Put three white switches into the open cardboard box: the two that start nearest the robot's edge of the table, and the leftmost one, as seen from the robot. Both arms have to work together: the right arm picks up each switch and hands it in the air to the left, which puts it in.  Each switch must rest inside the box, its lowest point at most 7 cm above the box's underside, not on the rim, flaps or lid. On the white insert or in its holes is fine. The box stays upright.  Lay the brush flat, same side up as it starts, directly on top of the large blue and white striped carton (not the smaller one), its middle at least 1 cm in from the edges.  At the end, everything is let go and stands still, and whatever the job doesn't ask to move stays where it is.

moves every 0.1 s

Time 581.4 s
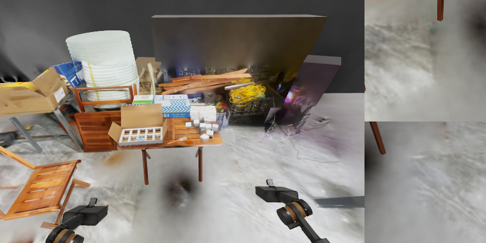C538 R607697365501574567600500498072e613646238 L396706346499575566600502499072e391648220 E500538

R494493491498501500494 L507490494498505501474
R489483483497501500494 L512482485494509503474
R480473473495502501500e510499491 L520469478492515505483
R476467464493503501500e511498493 L527460472490520505494
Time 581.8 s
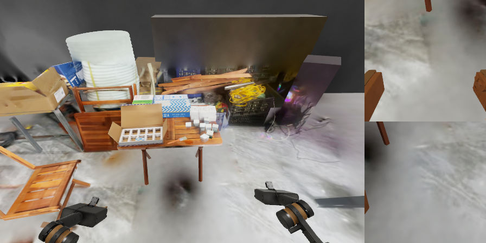C538 R600690355502579561600501495067e612646236 L403696339506581558598507481050e383647222 E500538

R475462461493503500500 L530456470489522505500
R472462459492503500500 L530454471489523506500
R470462459492503501500e487501502 L530453471489523506500
R470462459493503502500e486500505 L531453472490523506500
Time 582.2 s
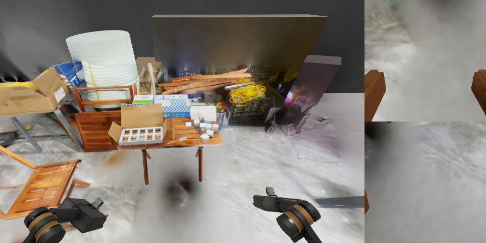C538 R589675336504587549599501490067e608647235 L417677325515591539584508447048e375645235 E500538

R471463459493503501500 L531452473490523506500
R471463459492503501500 L531452473489523506500
R471463461493503501500 L530453475490522505500
R472465463494503501500 L530454477491521505500
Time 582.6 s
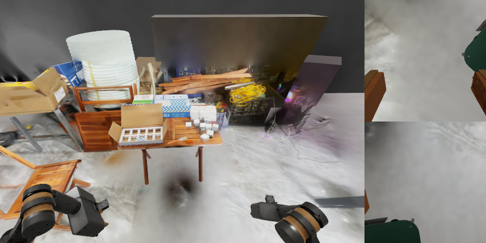C538 R577661317506593537599499486067e596647238 L429658312516597516561503421048e380642258 E500538

R479473473495502501500 L523465483494515504500
R486480482497502501500 L516475489496510502500
R494489491 L507488493497505501500
R498495499 L502496499
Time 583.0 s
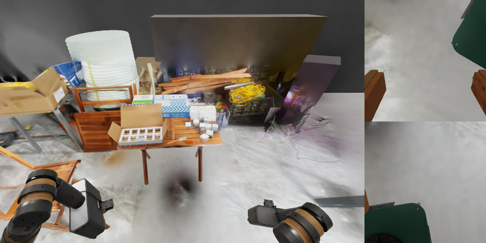C538 R571655310505594533599500484067e588646241 L435649308515598509549501413048e389639270 E500538

R501498501
R502498501
R502498500
R501498500
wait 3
B505500500
B510499500
B515499499
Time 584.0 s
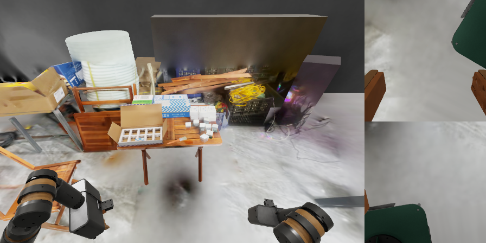C538 R572654311505594533599500484067e588645241 L435649309515598509550501413048e389639271 E500538

B518499500
B519499500
B519498500
B520498500
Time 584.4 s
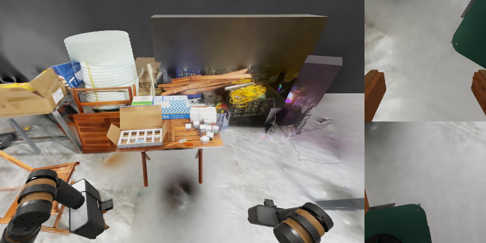C537 R574654308506594533598500483067e590645238 L438648307515598509549500413048e391638270 E500538

B520498500
B520498500
B520498500
B519498500
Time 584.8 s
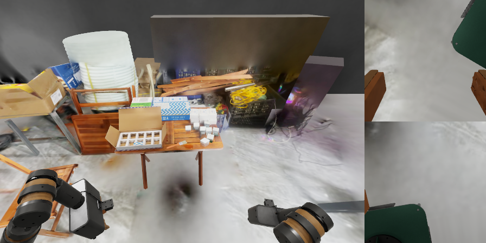C538 R575657308505594533599500484067e591649238 L438652304515598509550500413048e392642266 E500538

B519498500
B519498500
B519498500
B520498500
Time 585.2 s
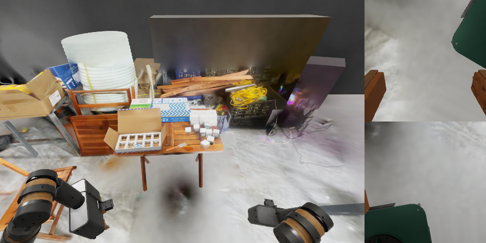C538 R571656307505594533599500483067e587647237 L434651304515598509550500413048e388641266 E500538

B520498500
B520498500
B520498500
B519498500
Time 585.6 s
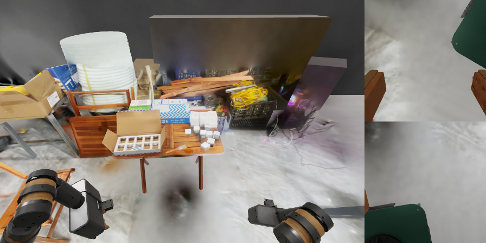C538 R572655307505594533599500484067e589646237 L436649303515598509550500413048e390640265 E500538

B519498500
B519498500
B520498500
B520498500
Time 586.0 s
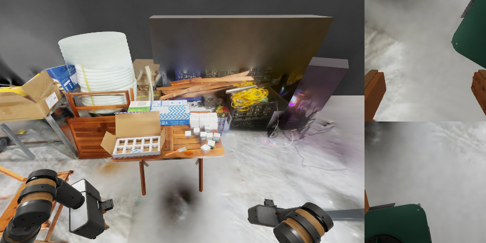C538 R570654307506594533599500483067e586645237 L434648306515598509549500413048e388639268 E500538

B520498500
B520498500
B519497500
B519497500
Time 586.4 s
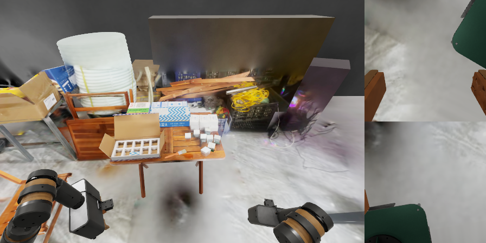C538 R570652308506594533598500483067e585644238 L433647307515598509549500413048e387637269 E500538

B519497500
B519498500
B520498500
B520498500
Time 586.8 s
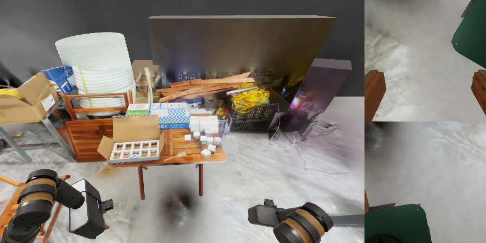C537 R572654307505594533599500483067e588645237 L436649305515598509549500413048e389639267 E500538

B520498500
B520498500
B520498500
B519498500
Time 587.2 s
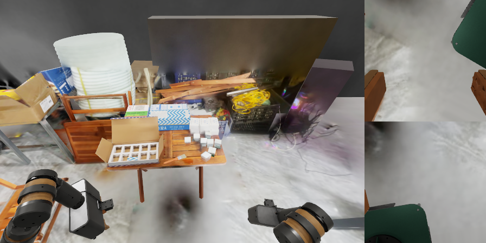C538 R571653309505594533599500483067e587644239 L434647306515598509549500413048e388638268 E500538

B519498500
B519498500
B519498500
B520498500
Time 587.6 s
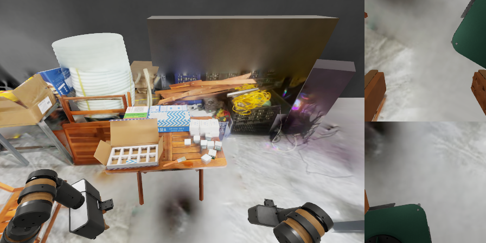C538 R570657307506594533598500481067e585649237 L434652308515598509548500412048e387642270 E500538

B520498500
B520498500
B520498500
B519498500
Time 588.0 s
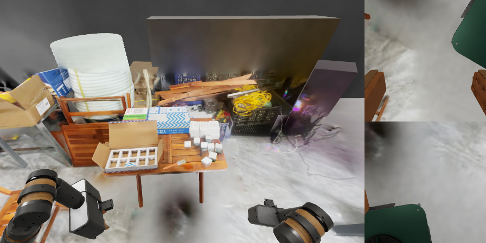C537 R570652310505594533599500484067e587644241 L434647307515598509550500414048e388637268 E500538

B519498500
B519498500
B519498500
B520498500
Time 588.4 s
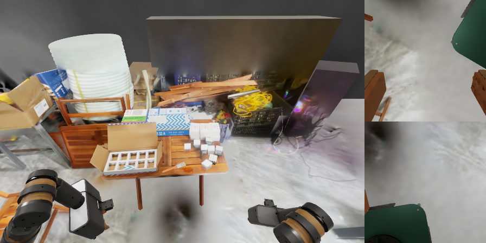C538 R570656308506594533599500483067e586647238 L434651306515598509549500413048e387641268 E500538

B520498500
B520498500
B520498500
B519497500
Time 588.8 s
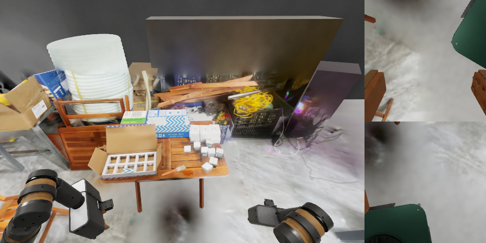C538 R571654309505594533599500483067e587645239 L435649307515598509549500413048e389639269 E500538

B519497500
B519497500
B520498500
B520498500
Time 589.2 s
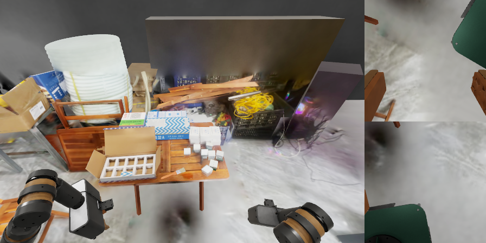C537 R570654310506594533599500483067e586645240 L434648309515598509549500413048e388639271 E500538

B520498500
B520498500
B519498500
B519498500
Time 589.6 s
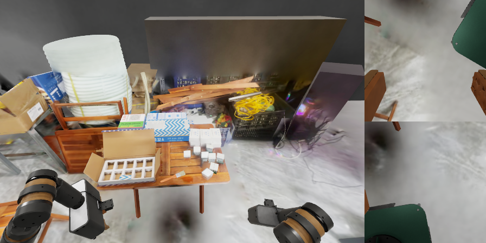C537 R572655311505594533599500483067e588646241 L436649309515598509549500413048e390640271 E500538

B519498500
B520498500
B520498500
B520498500
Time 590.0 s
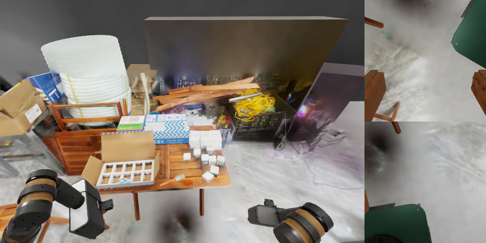C538 R572659312505594533599500484067e588650242 L435653309515598509550500413048e389644271 E500538

B520498500
B519498500
B519498500
B519498500
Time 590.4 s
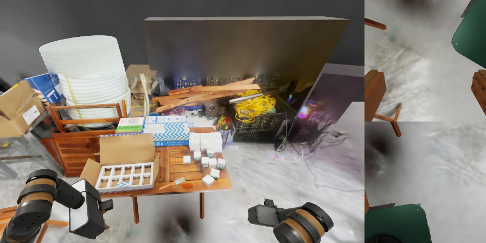C538 R574654309505594533599500484067e590645240 L437648307515598509550500413048e391638268 E500538

B519498500
B520498500
B520498500
B520498500
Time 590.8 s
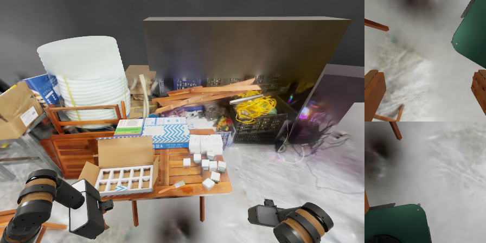C538 R572654309505594533599500483067e588645239 L435648306515598509549500413048e389638268 E500538

B520498500
B519498500
B519498500
B519498500
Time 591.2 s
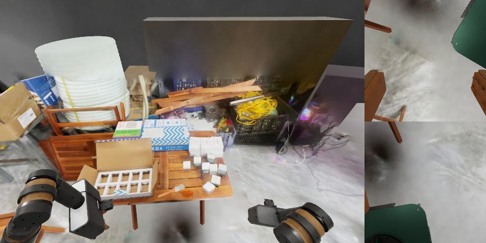C538 R569656308505594533599500484067e585647239 L432651305515598509550500413048e386641267 E500538

B520498500
B520498500
B520498500
B520497500
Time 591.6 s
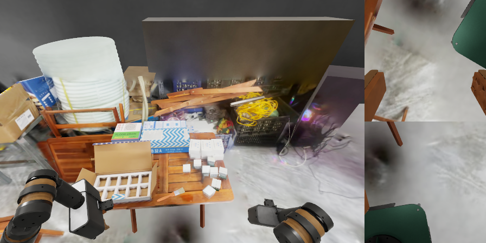C537 R568657314505594533599500485067e585648244 L431651309515598509551500414048e386642270 E500538

B519497500
B519497500
B519498500
B519498500
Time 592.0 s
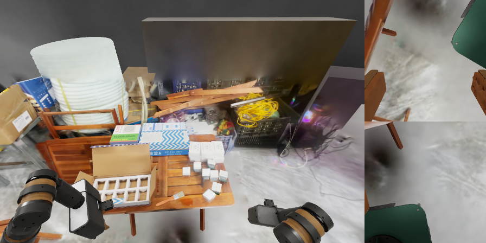C538 R573654307505594533599500483067e589645238 L437649305515598509550500413048e391639267 E500538

B520498500
B520498500
B520498500
B520498500
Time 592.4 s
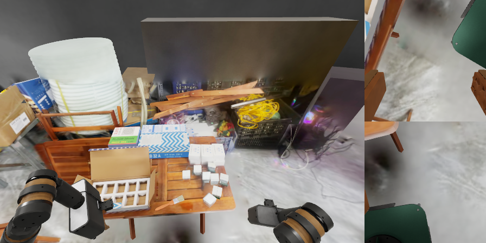C537 R569654307506594533598500482067e584646237 L433649307515598509548500412048e386639269 E500538

B520498500
B519498500
B519498500
B519498500
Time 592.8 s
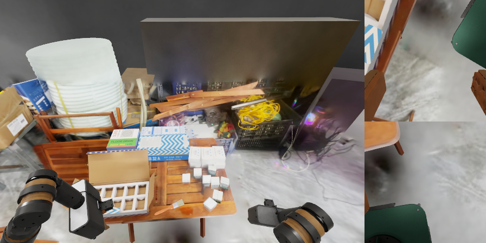C538 R570654307506594533598500482067e585645237 L433648306515598509549500413048e387638268 E500538

B519498500
B520498500
B520498500
B520498500
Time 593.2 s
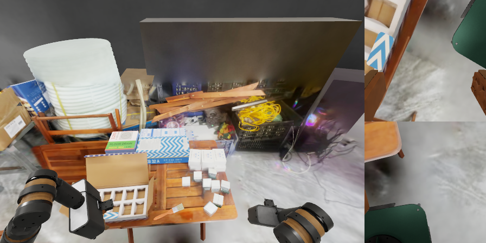C537 R570654310505594533599500484067e586645240 L433648307515598509550500413048e387638269 E500538

B520498500
B519498500
B519498500
B519498500
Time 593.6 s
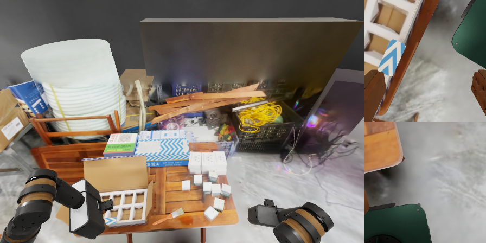C538 R570657308505594533599500483067e586649238 L434652306515598509550500413048e388642268 E500538

B519498500
B520498500
B520498500
B520498500
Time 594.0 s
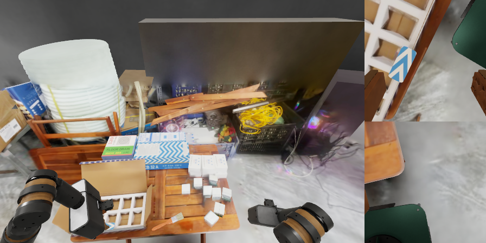C538 R569655307505594533599500483067e585646237 L433649305515598509550500413048e387640267 E500538

B520497500
B519497500
B519497500
B519498500
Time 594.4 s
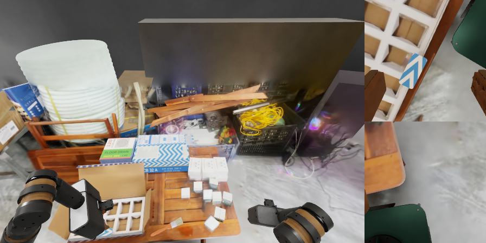C539 R570656306506594533599500483067e586647236 L434651304515598509549500413048e388641266 E500538

B520498500
B520498500
B520498500
B520498500
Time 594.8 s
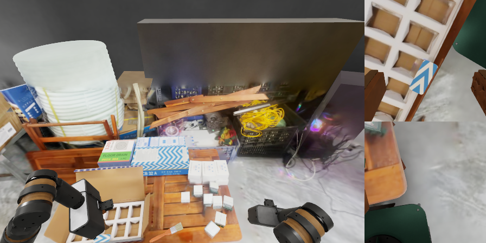C538 R570654308506594533599500483067e586645238 L434648307515598509549500413048e387639269 E500538

B519498500
B519498500
B519498500
B519498500
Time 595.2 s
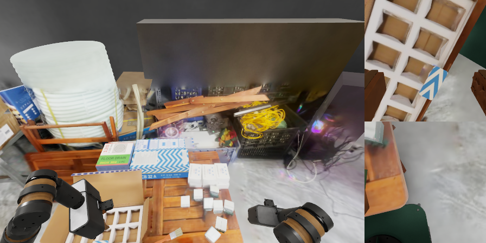C538 R571658309506594533599500483067e586649239 L434652308515598509549500413048e388643270 E500538

B520498500
B520498500
B520498500
B515498500
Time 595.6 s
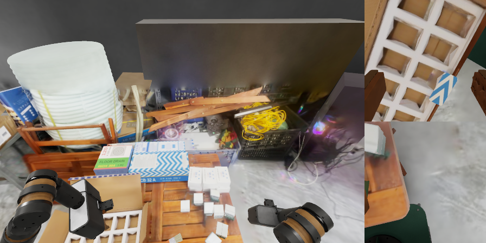C538 R568650309506594533598500482067e583641238 L432645308515598509548500413048e385635270 E500538

B510498500
B505499500
hold
hold
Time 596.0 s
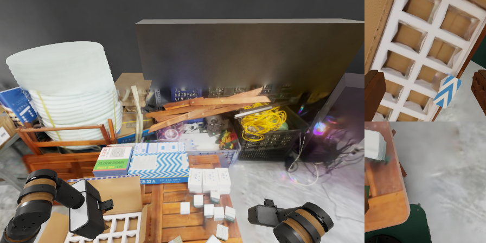C538 R566658307506594533599500483067e582649237 L430652305515598509549500413048e383642268 E500540

hold
E500596
E500596
E500553
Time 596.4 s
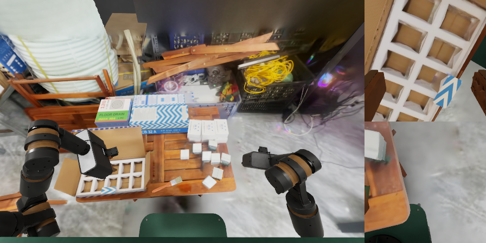C554 R570650307506594533599500483067e586641237 L434644305515598509549500413048e388634267 E500555

E500511
hold
hold
R490503498499502501500 L513502498
R479505496498503501500 L526503496500501500500
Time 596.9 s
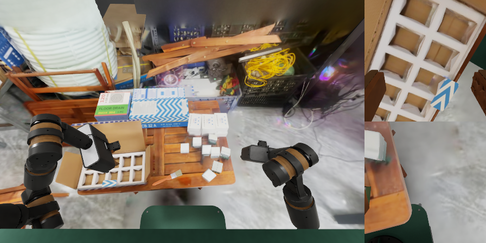C556 R568650306506594532598500481067e584640236 L437644304515598509549500413048e391634267 E500557

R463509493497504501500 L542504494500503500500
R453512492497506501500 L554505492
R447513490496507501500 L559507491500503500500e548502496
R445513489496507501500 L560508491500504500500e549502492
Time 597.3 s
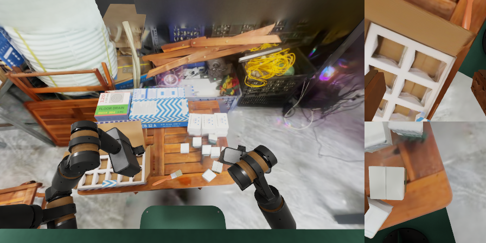C556 R549655303508596527596500471067e572637233 L459647301515599509546501411048e406635267 E500557

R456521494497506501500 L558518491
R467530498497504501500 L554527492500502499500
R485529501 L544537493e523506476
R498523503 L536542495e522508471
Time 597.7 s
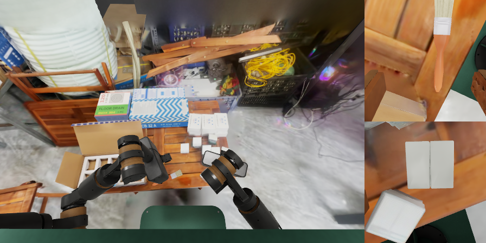C556 R537665303508597524594501466067e566636229 L481659299516598509544501410048e417636261 E500557

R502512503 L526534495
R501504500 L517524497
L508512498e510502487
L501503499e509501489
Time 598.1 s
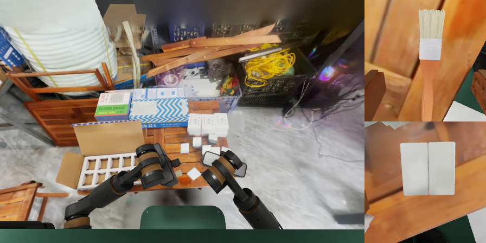C556 R537667303508597524594500466067e567636229 L487668298516598509544501410048e421638254 E500557

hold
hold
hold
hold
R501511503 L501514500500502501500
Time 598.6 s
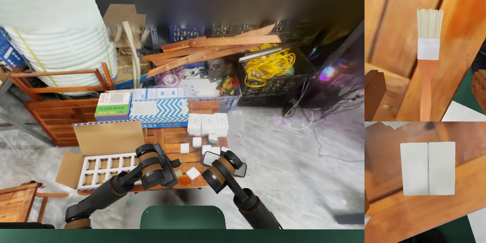C556 R537668303508597524594501466067e568636229 L487669298516598509543501410048e421638253 E500557

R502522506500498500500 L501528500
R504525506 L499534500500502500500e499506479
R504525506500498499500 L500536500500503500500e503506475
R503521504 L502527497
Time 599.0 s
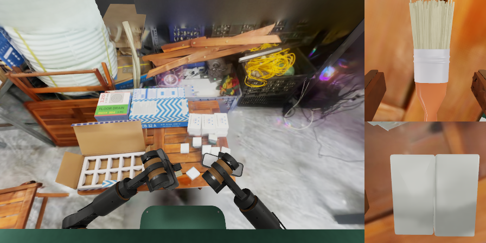C556 R538678306507597524595501469067e571638228 L488682298516598508540501408048e421640247 E500557

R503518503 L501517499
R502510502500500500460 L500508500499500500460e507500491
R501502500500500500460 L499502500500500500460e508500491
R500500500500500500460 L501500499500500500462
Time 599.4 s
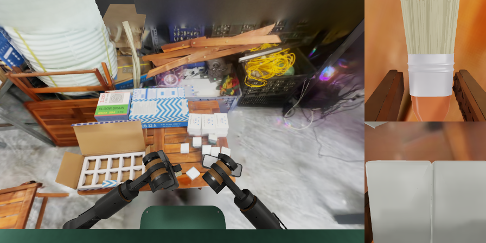C556 R539682306508597524595500469044e573638228 L488685298516598508540501408026e422640244 E500557

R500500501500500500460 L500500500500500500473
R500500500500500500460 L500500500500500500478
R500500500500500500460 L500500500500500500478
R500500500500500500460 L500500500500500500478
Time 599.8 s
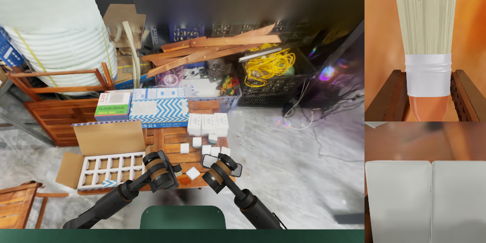C556 R539682306508597524595500469043e573638228 L488685298516598508540501408024e422640244 E500557

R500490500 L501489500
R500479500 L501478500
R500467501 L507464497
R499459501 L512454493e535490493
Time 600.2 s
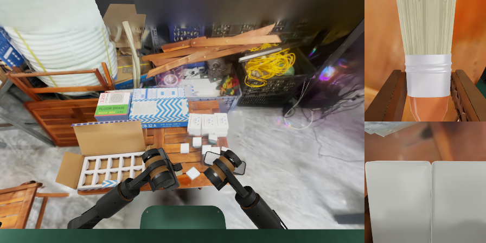C556 R540672306508597523595500469043e570637230 L489674297515599508540501408024e427638245 E500557

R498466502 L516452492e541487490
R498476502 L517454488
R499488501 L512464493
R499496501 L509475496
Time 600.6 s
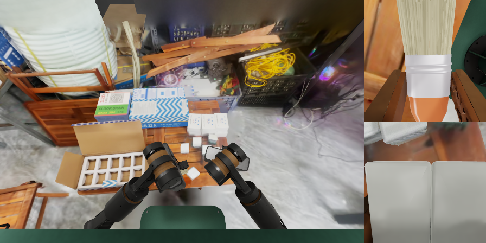C556 R539663306508597524595500469043e567636233 L494658293516599507539500408024e440634243 E500557

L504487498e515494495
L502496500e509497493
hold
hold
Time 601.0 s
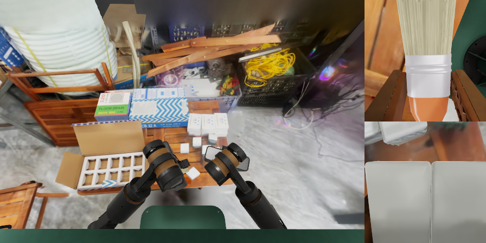C556 R539663306508597524595500469043e567636234 L495655293516598508540501408024e443632243 E500557

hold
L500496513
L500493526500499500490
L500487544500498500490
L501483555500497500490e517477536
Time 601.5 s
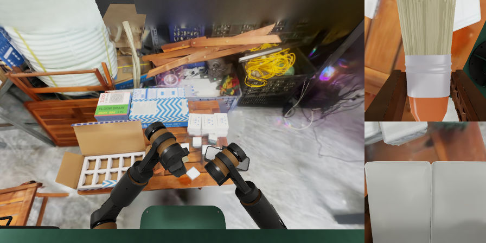C556 R539663306508597524595500469043e567636233 L495652306515599507541500409024e446628252 E500557

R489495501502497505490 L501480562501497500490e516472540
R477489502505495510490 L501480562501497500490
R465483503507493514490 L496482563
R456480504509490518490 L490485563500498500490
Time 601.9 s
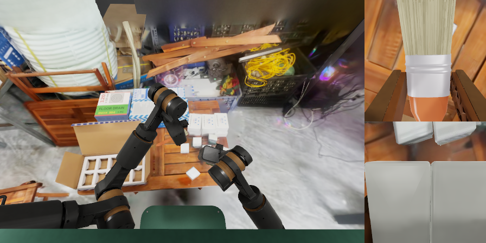C556 R527658308489594532596519478043e566636230 L494646332515599508545500411024e449616269 E500557

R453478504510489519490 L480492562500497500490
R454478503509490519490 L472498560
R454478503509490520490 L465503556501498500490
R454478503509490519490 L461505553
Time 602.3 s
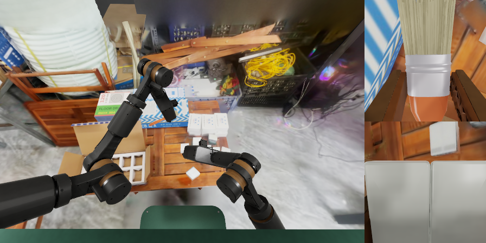C556 R506647310456580541587549498043e567636225 L482646356516598509547500412023e442607286 E500557

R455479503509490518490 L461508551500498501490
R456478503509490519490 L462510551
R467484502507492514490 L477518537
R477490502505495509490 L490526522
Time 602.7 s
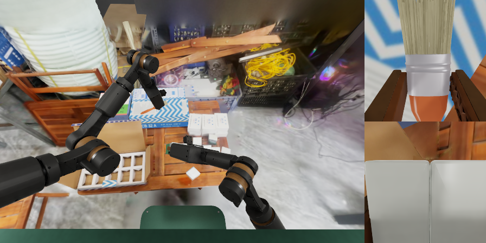C556 R489638312434561543572567516043e569637223 L471653374515598509548501412023e433599297 E500557

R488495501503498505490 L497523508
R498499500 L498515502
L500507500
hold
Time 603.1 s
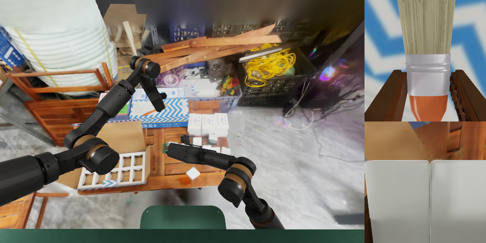C556 R488638312431559543570569518043e569637223 L471658375515598509548501412023e432599297 E500557

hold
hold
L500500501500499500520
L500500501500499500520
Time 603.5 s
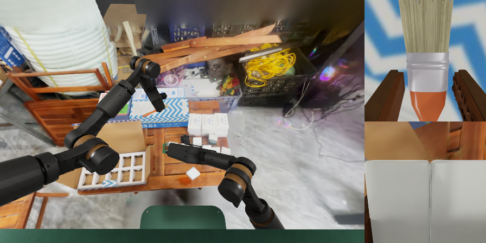C556 R488638312431559543570569518043e569637223 L471658375515599509548501413033e432599297 E500557

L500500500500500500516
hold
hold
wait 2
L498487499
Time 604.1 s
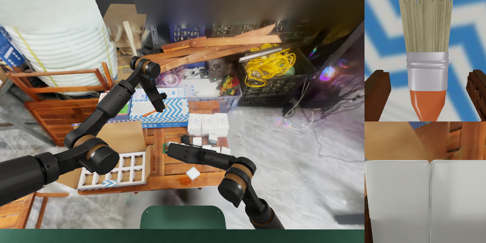C556 R488638312432559543570569518043e569637223 L470658375515599508548500413043e432599297 E500557

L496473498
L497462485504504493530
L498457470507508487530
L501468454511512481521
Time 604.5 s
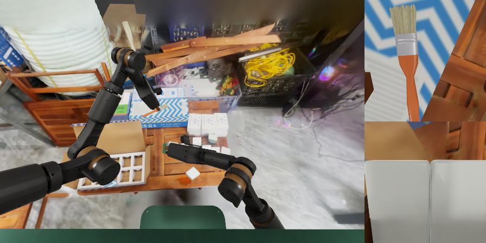C556 R488638312432559543570569518043e569637223 L470641366529595515541502409068e432609289 E500557

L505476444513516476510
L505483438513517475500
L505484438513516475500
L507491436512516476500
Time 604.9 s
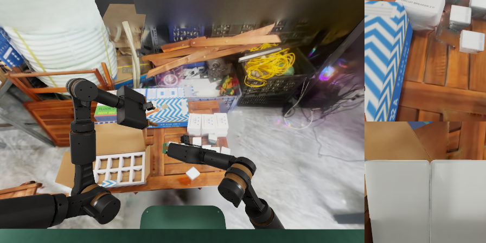C556 R488638312432559543570569518043e569637223 L473632341565573519517511402073e430627267 E500557

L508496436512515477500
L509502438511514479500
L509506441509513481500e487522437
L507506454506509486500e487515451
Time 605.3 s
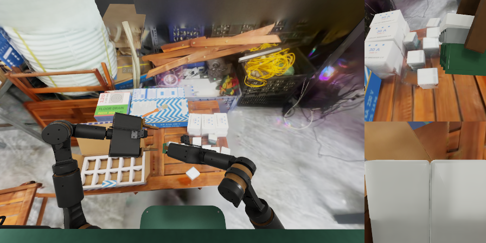C556 R488638312431559543570569518043e569637223 L477632316587547513502523403073e427638243 E500557

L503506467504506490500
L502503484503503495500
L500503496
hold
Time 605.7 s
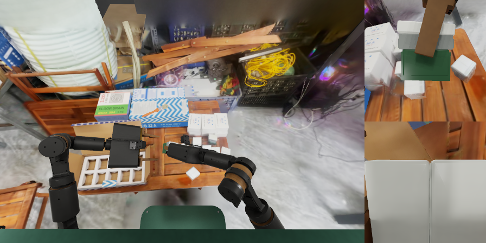C556 R488638312432559543570569518043e569637223 L477633310591541511500526404073e426639235 E500557

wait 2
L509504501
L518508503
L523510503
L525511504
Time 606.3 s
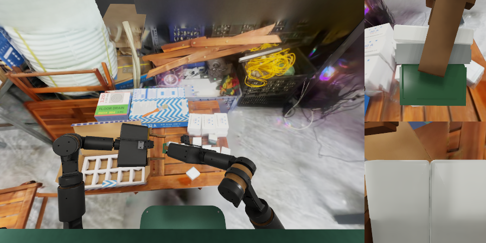C556 R488638312432559543570569518043e569637223 L484636312590541512500527404073e429639234 E500557

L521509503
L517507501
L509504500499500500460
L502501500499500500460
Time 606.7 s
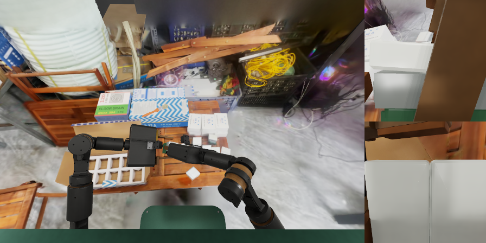C556 R488638312432559543570569518043e569637223 L490638312590541511500527404058e432638233 E500557

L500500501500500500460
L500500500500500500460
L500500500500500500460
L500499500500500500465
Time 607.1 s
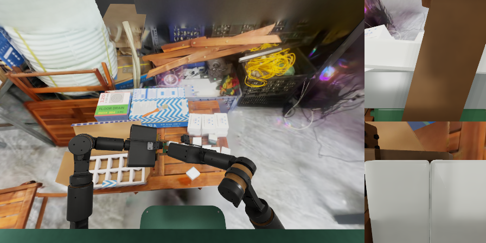C556 R488638312432559543570569518043e569637223 L490639312590541511499527404036e432638233 E500557

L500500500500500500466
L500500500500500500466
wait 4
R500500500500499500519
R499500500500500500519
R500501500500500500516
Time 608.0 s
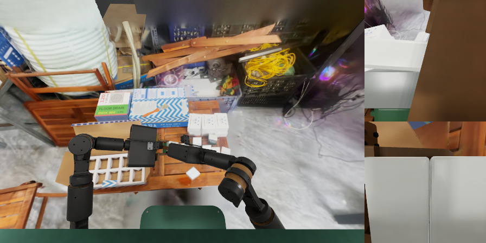C556 R488638312431559543570569518059e569637223 L490639312590541511499526404036e432638233 E500557

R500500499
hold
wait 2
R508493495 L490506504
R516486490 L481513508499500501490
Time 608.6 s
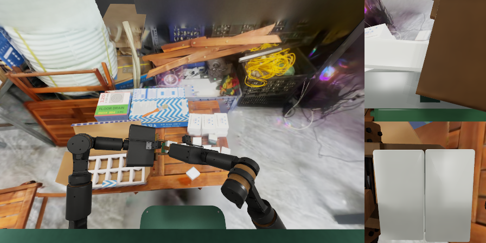C556 R490636310431559543570569518061e570637223 L488640313591541511499526403036e430638233 E500557

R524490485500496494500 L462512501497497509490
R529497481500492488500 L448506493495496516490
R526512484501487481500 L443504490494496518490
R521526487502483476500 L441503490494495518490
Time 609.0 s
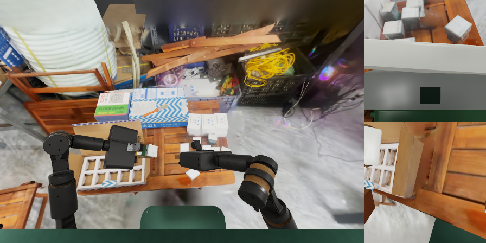C556 R501639303440573533580552530061e574638229 L466644310578561510500517402036e421640237 E500557

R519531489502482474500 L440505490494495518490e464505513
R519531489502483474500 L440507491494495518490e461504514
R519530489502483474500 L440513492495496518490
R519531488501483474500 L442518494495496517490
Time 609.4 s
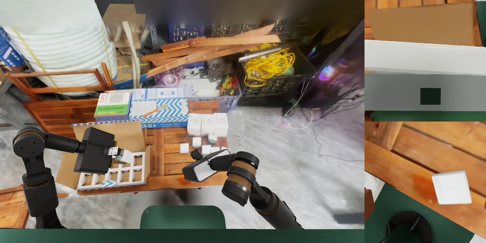C556 R509652297466591522583518553061e577637241 L441648306559581509503509400036e406642242 E500557

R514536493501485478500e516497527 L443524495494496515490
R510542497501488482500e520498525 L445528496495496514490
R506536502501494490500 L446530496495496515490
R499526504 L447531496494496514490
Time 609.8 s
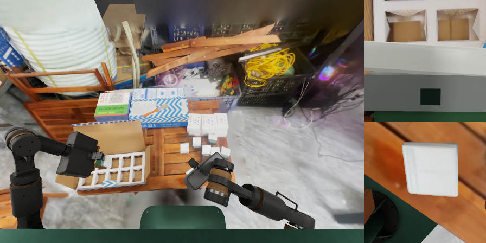C556 R512667296482597519577501564061e583637249 L418660305539592505508502400036e394642240 E500557

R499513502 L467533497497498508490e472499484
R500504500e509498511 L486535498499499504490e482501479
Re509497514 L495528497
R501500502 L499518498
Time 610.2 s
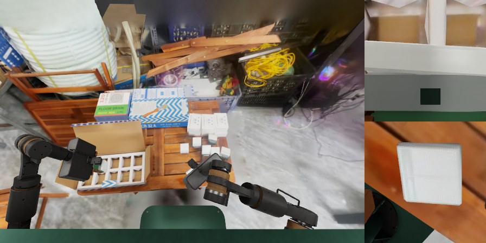C556 R512670296483597519577501564061e586636251 L411672305534594504510501400036e387642234 E500557

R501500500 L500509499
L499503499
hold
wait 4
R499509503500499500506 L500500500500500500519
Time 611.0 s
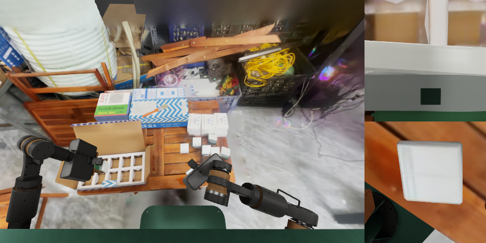C556 R512670297483597519577501564063e586636252 L411673304534594504509501400037e387642233 E500557

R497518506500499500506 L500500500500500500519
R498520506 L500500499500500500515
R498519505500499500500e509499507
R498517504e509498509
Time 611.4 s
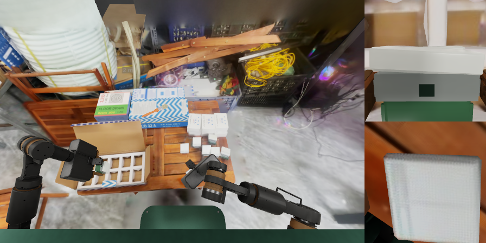C556 R510678299482596519576501565066e588636253 L411674304534594504509501400054e387642233 E500557

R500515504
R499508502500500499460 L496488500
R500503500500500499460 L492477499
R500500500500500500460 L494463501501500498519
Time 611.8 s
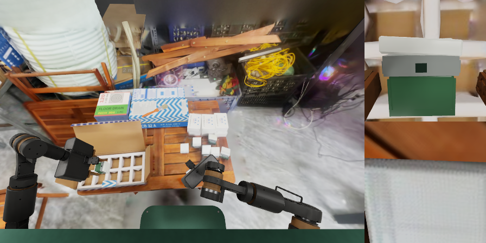C556 R510681300483597519576501565045e590636254 L410667303534594503509500400058e387642236 E500557

R500500500500500500460e505498506 L498453501502501496519
R500500500500500500460e505498507 L518457505505502490511
R501500501500499500460 L537465507506503486500
R500500500500500500460 L545468505506504485500
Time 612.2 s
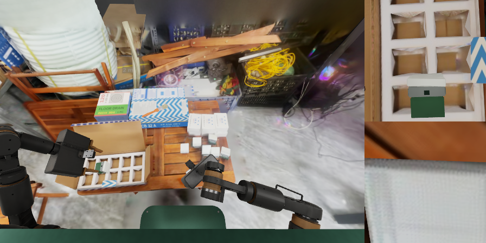C556 R510681300483597519576500566045e590635255 L419650305548587507505505400073e392641244 E500557

L545468505506504485500e521500510
R499488499 L546470505506503484500e521500506
R500477499 L547472505506504484500
R498462502500501502490 L550478504505504484500
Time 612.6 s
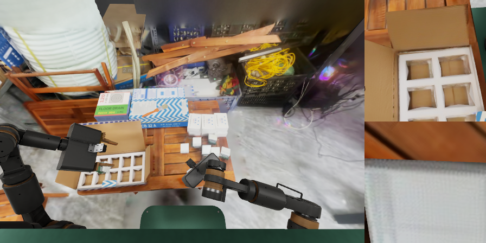C556 R511675299483597519576500565045e589635256 L439638307568573511502513401073e402641246 E500557

R496450502500502504490 L551483504505504485500
R486453507500508513490 L553489504505504485500
R477461511499514522490 L554493504505504485500
R476469511498516524490 L553497503505504485500e522501479
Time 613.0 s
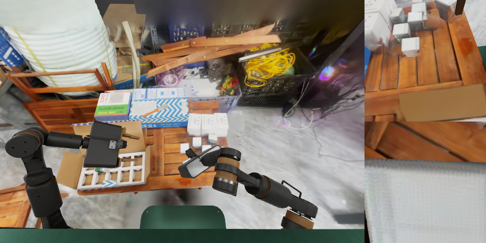C556 R504657303465591522583519553045e586635256 L462633310583554512500522402073e415641241 E500557

R476473512499517525490 L551498503505503486500e519500479
R477475512499517525490 L539500500503503490500
R477475511498517525490 L528499500502502492500
R478476510498516524490 L514499501501501496500
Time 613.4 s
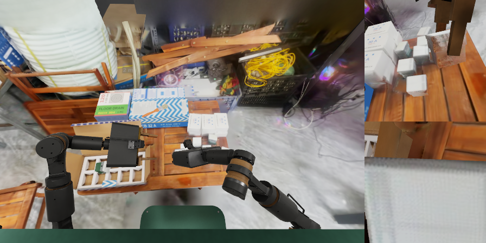C556 R494645309441573533580551531045e585638244 L476633310590541512500527404073e421641235 E500557

R479478509498515522490 L504500499
R484484506498511516490
R488488503499508511490
R494494502500504506490
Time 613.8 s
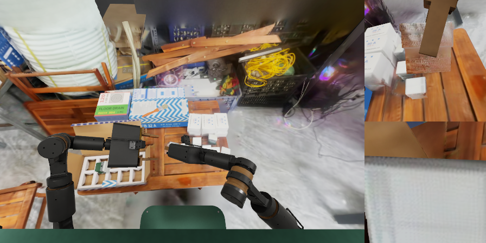C556 R488638312432559543571568518045e581639234 L477633310590541511500527404073e421641235 E500557

R498499499
hold
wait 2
L509504502
L517509503
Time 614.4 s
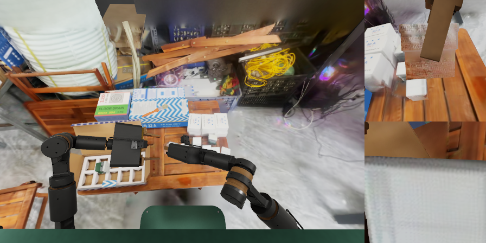C556 R488638312431559543570569518045e581639234 L480634311590541511500527404073e422640235 E500557

L523511503
L526512503
L522510502
L517507501
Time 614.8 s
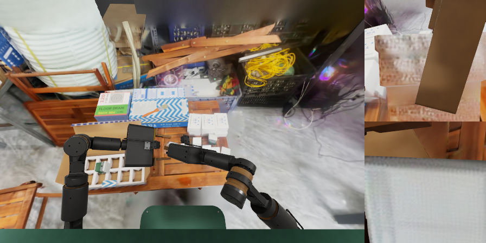C556 R488638312431559543570569518045e581639234 L489638312590541511500527404073e427640233 E500557

L508503500499500500460
L502501500500500500460
L500500500500500500460
L500500500500500500460
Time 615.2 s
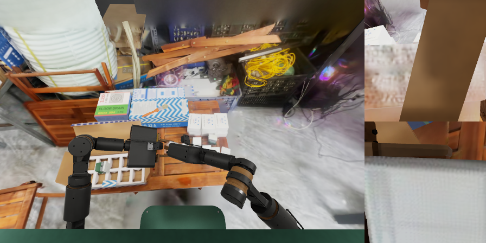C556 R488638312432559543570569518045e581639234 L490639312591541510499526404043e428639233 E500557

L500500501500500500460
L500500500500500500460
L500500500500500500460
hold
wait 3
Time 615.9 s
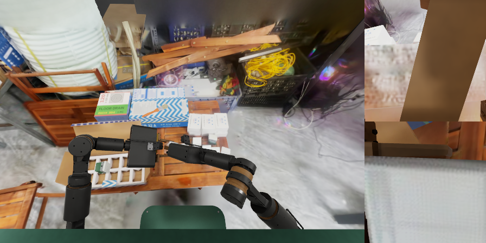C556 R488638312432559543570569518045e581639234 L490639312591541510499526404043e427639233 E500557

R500500500500500500519
R500500500500500500519
R500500500500500500516
hold
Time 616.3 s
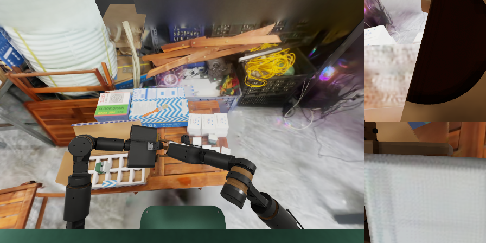C556 R488638312432559543570569518063e581639234 L490639312591541510499526404043e427639233 E500557

hold
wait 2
R509492495 L491506504
R518485489 L481512508499499502490
R521494494497501491500 L463511501496496512490
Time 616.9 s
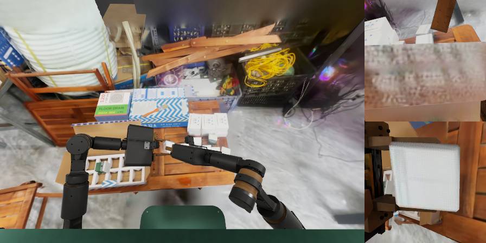C556 R493636309434562542573567517063e581639235 L484642313588545511500524403043e424640234 E500557

R523506501494502482500 L450507492493495520490
R514519514493503476500 L445505489493495522490
R507533522491504471500 L443506489492494523490
R505536525491504470500 L443511491493494522490e469503517
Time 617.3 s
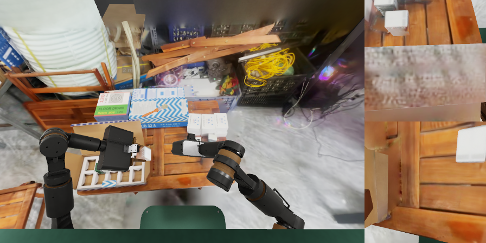C556 R500647315464587535593536506063e572633250 L461646308568573510502512401043e416641240 E500557

R505537525491504470500 L444516493494495521490e466503514
R504541524492503474500 L445524494494496519490
R503544523494502479500 L448528497494496517490
R503536515497501488500 L449532497494496516490
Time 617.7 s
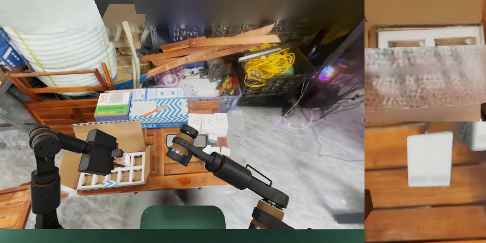C556 R502665324498597526600502500063e562624263 L438656306545589506506504400043e403642242 E500557

R501526509499500497500 L451533497495496515490
R501514504 L470534497497497509490
R501504501e497501496 L489534498498499503490
Re497500496 L496526498e488501487
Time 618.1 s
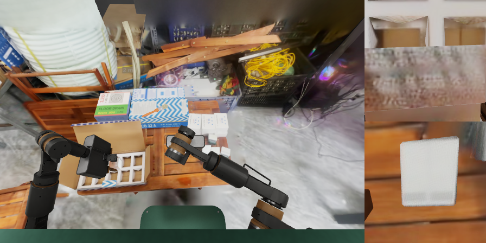C556 R502670326499597525600501500063e561624263 L427670306534594504509501400043e396643238 E500557

L498518498e490501491
L499509499
L500503499
hold
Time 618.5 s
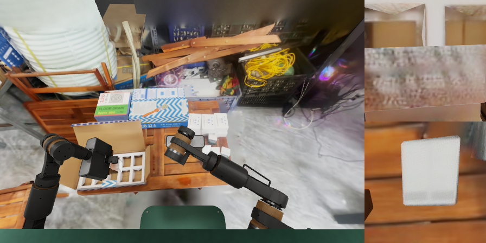C556 R502670326499597525600501500063e561624262 L427673306534594503510500400043e393643236 E500557

hold
R500509501 L499500500500500500514
R501518503 L499499500500500500513
R502521503 L500500500500500500511
R501520503
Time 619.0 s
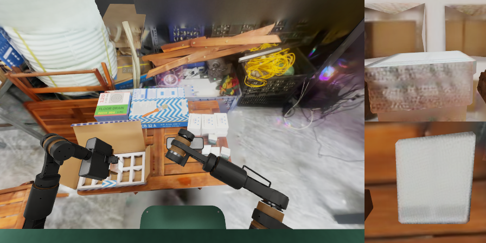C556 R501676327498597525600501500063e562625262 L427673306534594503509500400055e393643236 E500557

R501517503
R501514504
R500508502500499499460 L496489500
R500502500500499499460 L492478499
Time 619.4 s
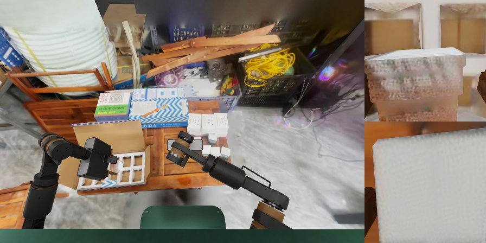C556 R502681327499597525600501501048e562625262 L426671305534594503509500400055e394643237 E500557

R500500500500500500460 L493464501502500498517
R500500500500500500460 L495454501502501496517
R500500500500500500460 L514456504504502490509
R500500500500500500460 L532461506507503485500
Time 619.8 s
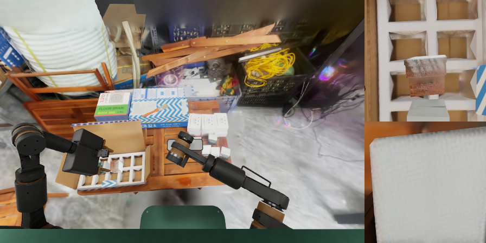C556 R502681327499597525600500501041e562625262 L429653306544590506506504400072e396641245 E500557

R500500500500500500460 L539464504507504483500
L540465505506504483500
R500488500 L543469505506504482500e518499502
R500475500 L546472505507504482500e518500496
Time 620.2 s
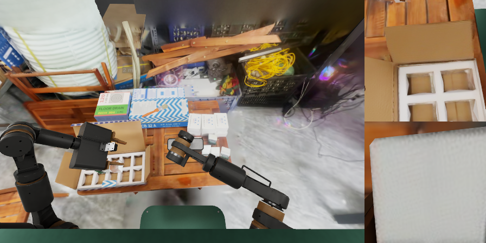C556 R502679327500597525600500501041e562625262 L447639308566574511502512401072e406641246 E500557

R498459500501500503490 L547480503507505482500
R497448498502499505490 L550485504507505481500
R489451489505498516490 L549492503506505482500
R482458480508497526490 L549495503506505482500
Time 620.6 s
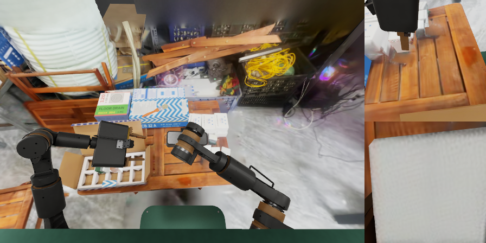C556 R498658324482594530598518504041e564627259 L468633310585552512500524403072e415641240 E500557

R483466475509497529490 L538498501504503486500
R483468475509497530490 L526500500502502490500
R485471476508497528490e523521449 L513500500501501495500e501500495
R486472477508497527490e522517448 L503500500e496501499
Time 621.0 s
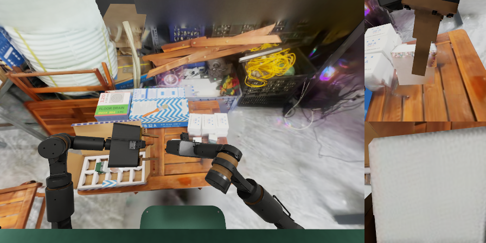C556 R490643315443572540581557513041e574636241 L477633310591541511500527404072e419641235 E500557

R489480481506498520490
R494488486504498513490
R497494494502499507490
hold
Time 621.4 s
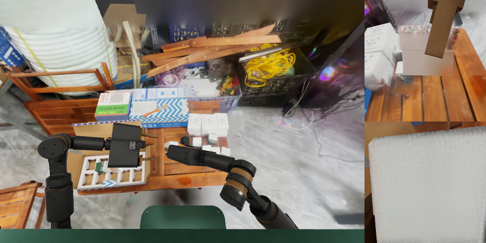C556 R488638310431559543570569518041e579639231 L477633310591541511500527404072e419641235 E500557

hold
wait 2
L509504501
L518509503
L523511503
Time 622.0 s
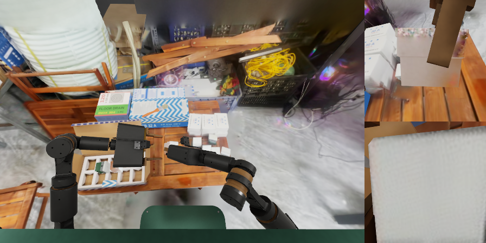C556 R488638310431559543570569518041e579639231 L482635311591541511500527404072e421641234 E500557

L525512503
L521510502
L516507501
L509503500500500500460
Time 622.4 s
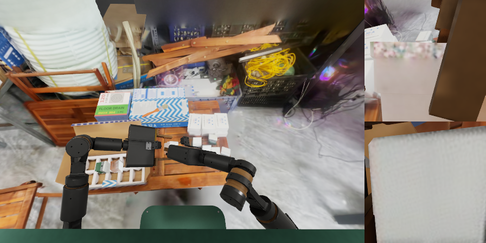C556 R488638310431559543570569518041e579639231 L489639312591541511500527404068e425640233 E500557

L503501499500500500460
L500500500500500500460
L500500500500501500460
L500500500500500500460
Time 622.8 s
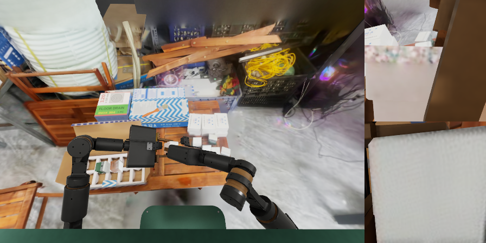C556 R488638311431559543570569518041e579639231 L490639312591541511500526403048e425640232 E500557

L500500500500500500460
L500500500500500500460
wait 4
R500500500500500500519
R500500500500500500519
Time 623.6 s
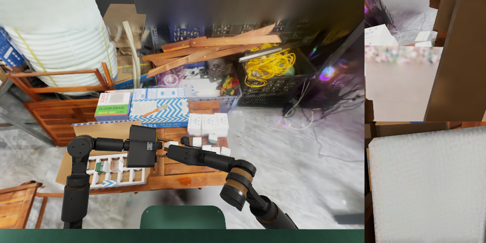C556 R488638311431559543570569518049e579639231 L490639312591541511500526403048e425640233 E500557

R500500500500500500516
hold
hold
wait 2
R509493494 L491506504500500501490
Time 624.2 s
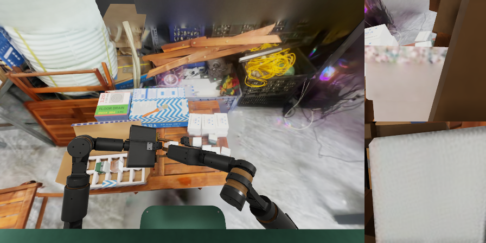C556 R488638310431559543570569518059e579639231 L489639312591541511500526404048e424640233 E500557

R518485489 L481512507499500502490
R534483484498498494513 L463511501496497512490
R546484481496496488513 L449507492493495521490
R552489484496494482506 L445505489492494524490
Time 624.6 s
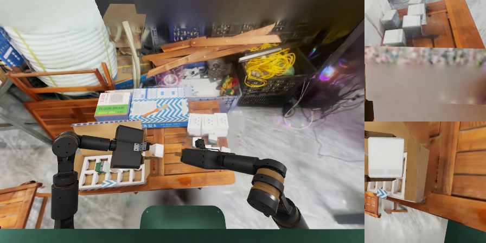C556 R504632302438570536578560518072e582639235 L472644310579560511500518402048e418641237 E500557

R554496486494492477500 L443507489492493525490
R541497491495494482500 L446518492492494525490e472502518
R527496496498496488500 L451529494491494526490e471501515
R514499498499498494500 L458540497491494525490
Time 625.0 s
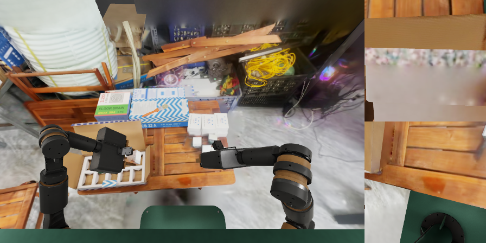C556 R520632298455585527589540522072e581637248 L450654307549587507505505400048e408642243 E500557

R502498500 L466547499492495522490
L480543499495497513490
L493537499498499505490
L497527498
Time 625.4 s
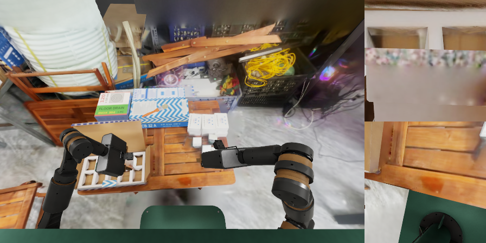C556 R521632298455585527589540522072e581636249 L443670307534594504509501400048e402643241 E500557

L498518498
L500509499
L500503499
hold
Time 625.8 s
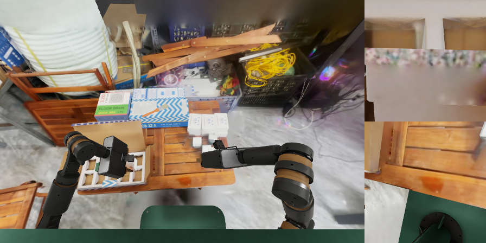C556 R521632298455585527589540522072e581636249 L443674307534594504509501400048e401643239 E500557

hold
hold
L500500500500500500514
L500500500500500500513
L500500500500500500510
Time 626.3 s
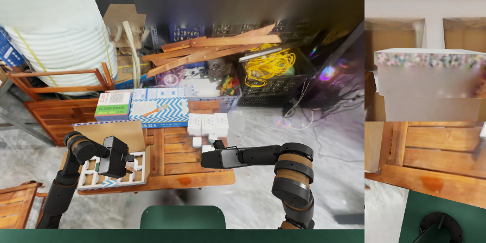C556 R521632298455585527589540522072e581636249 L443674307534594504509501400060e401643239 E500557

hold
hold
hold
L496489500
L492479499
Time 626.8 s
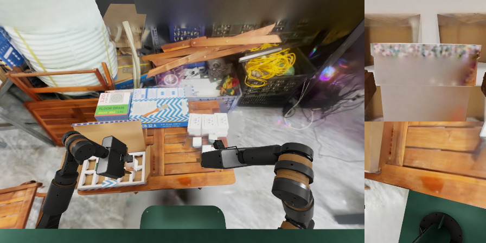C556 R521632298455585527589540522072e581636249 L442671306534594503508500400060e402643240 E500557

L488466500501499500513
L484456499501500500513
L483453499501500499506
L483455498
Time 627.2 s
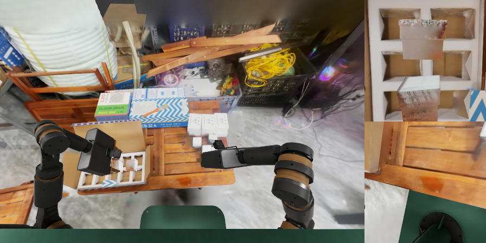C556 R521632298455585527589540522072e581636249 L434654305534594503508500400073e402641248 E500557

L488466498
L492476499
L496488500
L499496502e496499504
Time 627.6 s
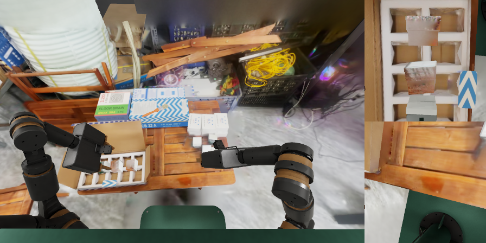C556 R521632298455585527589540522072e581636249 L431645305534594504509501400073e404639255 E500557

Le495500501
hold
hold
hold
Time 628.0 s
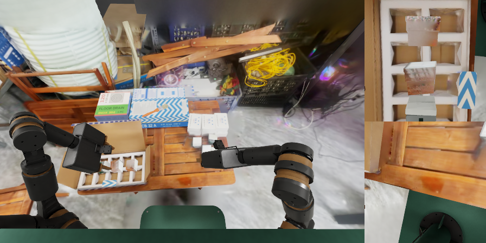C556 R521632298455585527589540522072e581636249 L431645305534594504509500400073e403639255 E500557

hold
hold
hold
hold
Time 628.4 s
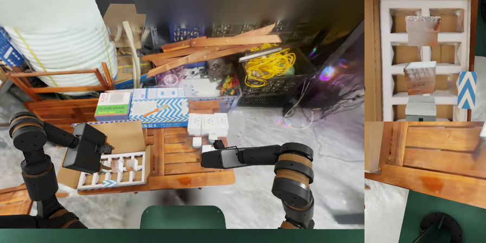C556 R521632298455585527589540522072e581636249 L431645305534594504509500400073e403639255 E500557

hold
hold
hold
hold
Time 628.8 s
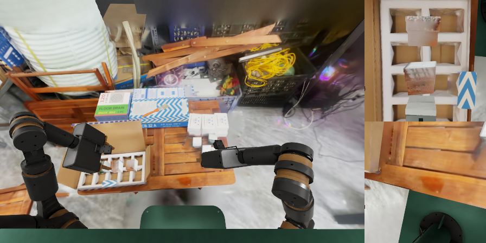C556 R521632298455585527589540522072e581636249 L431645305534594504509500400073e403639255 E500557

hold
hold
hold
hold
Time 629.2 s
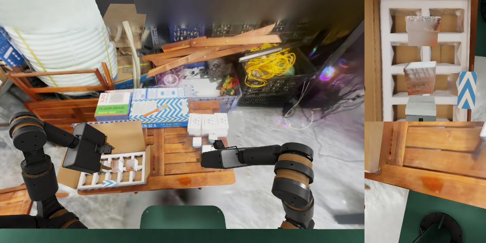C556 R521632298455585527589540522072e581636249 L431645305534594504509500400073e403639255 E500557

done
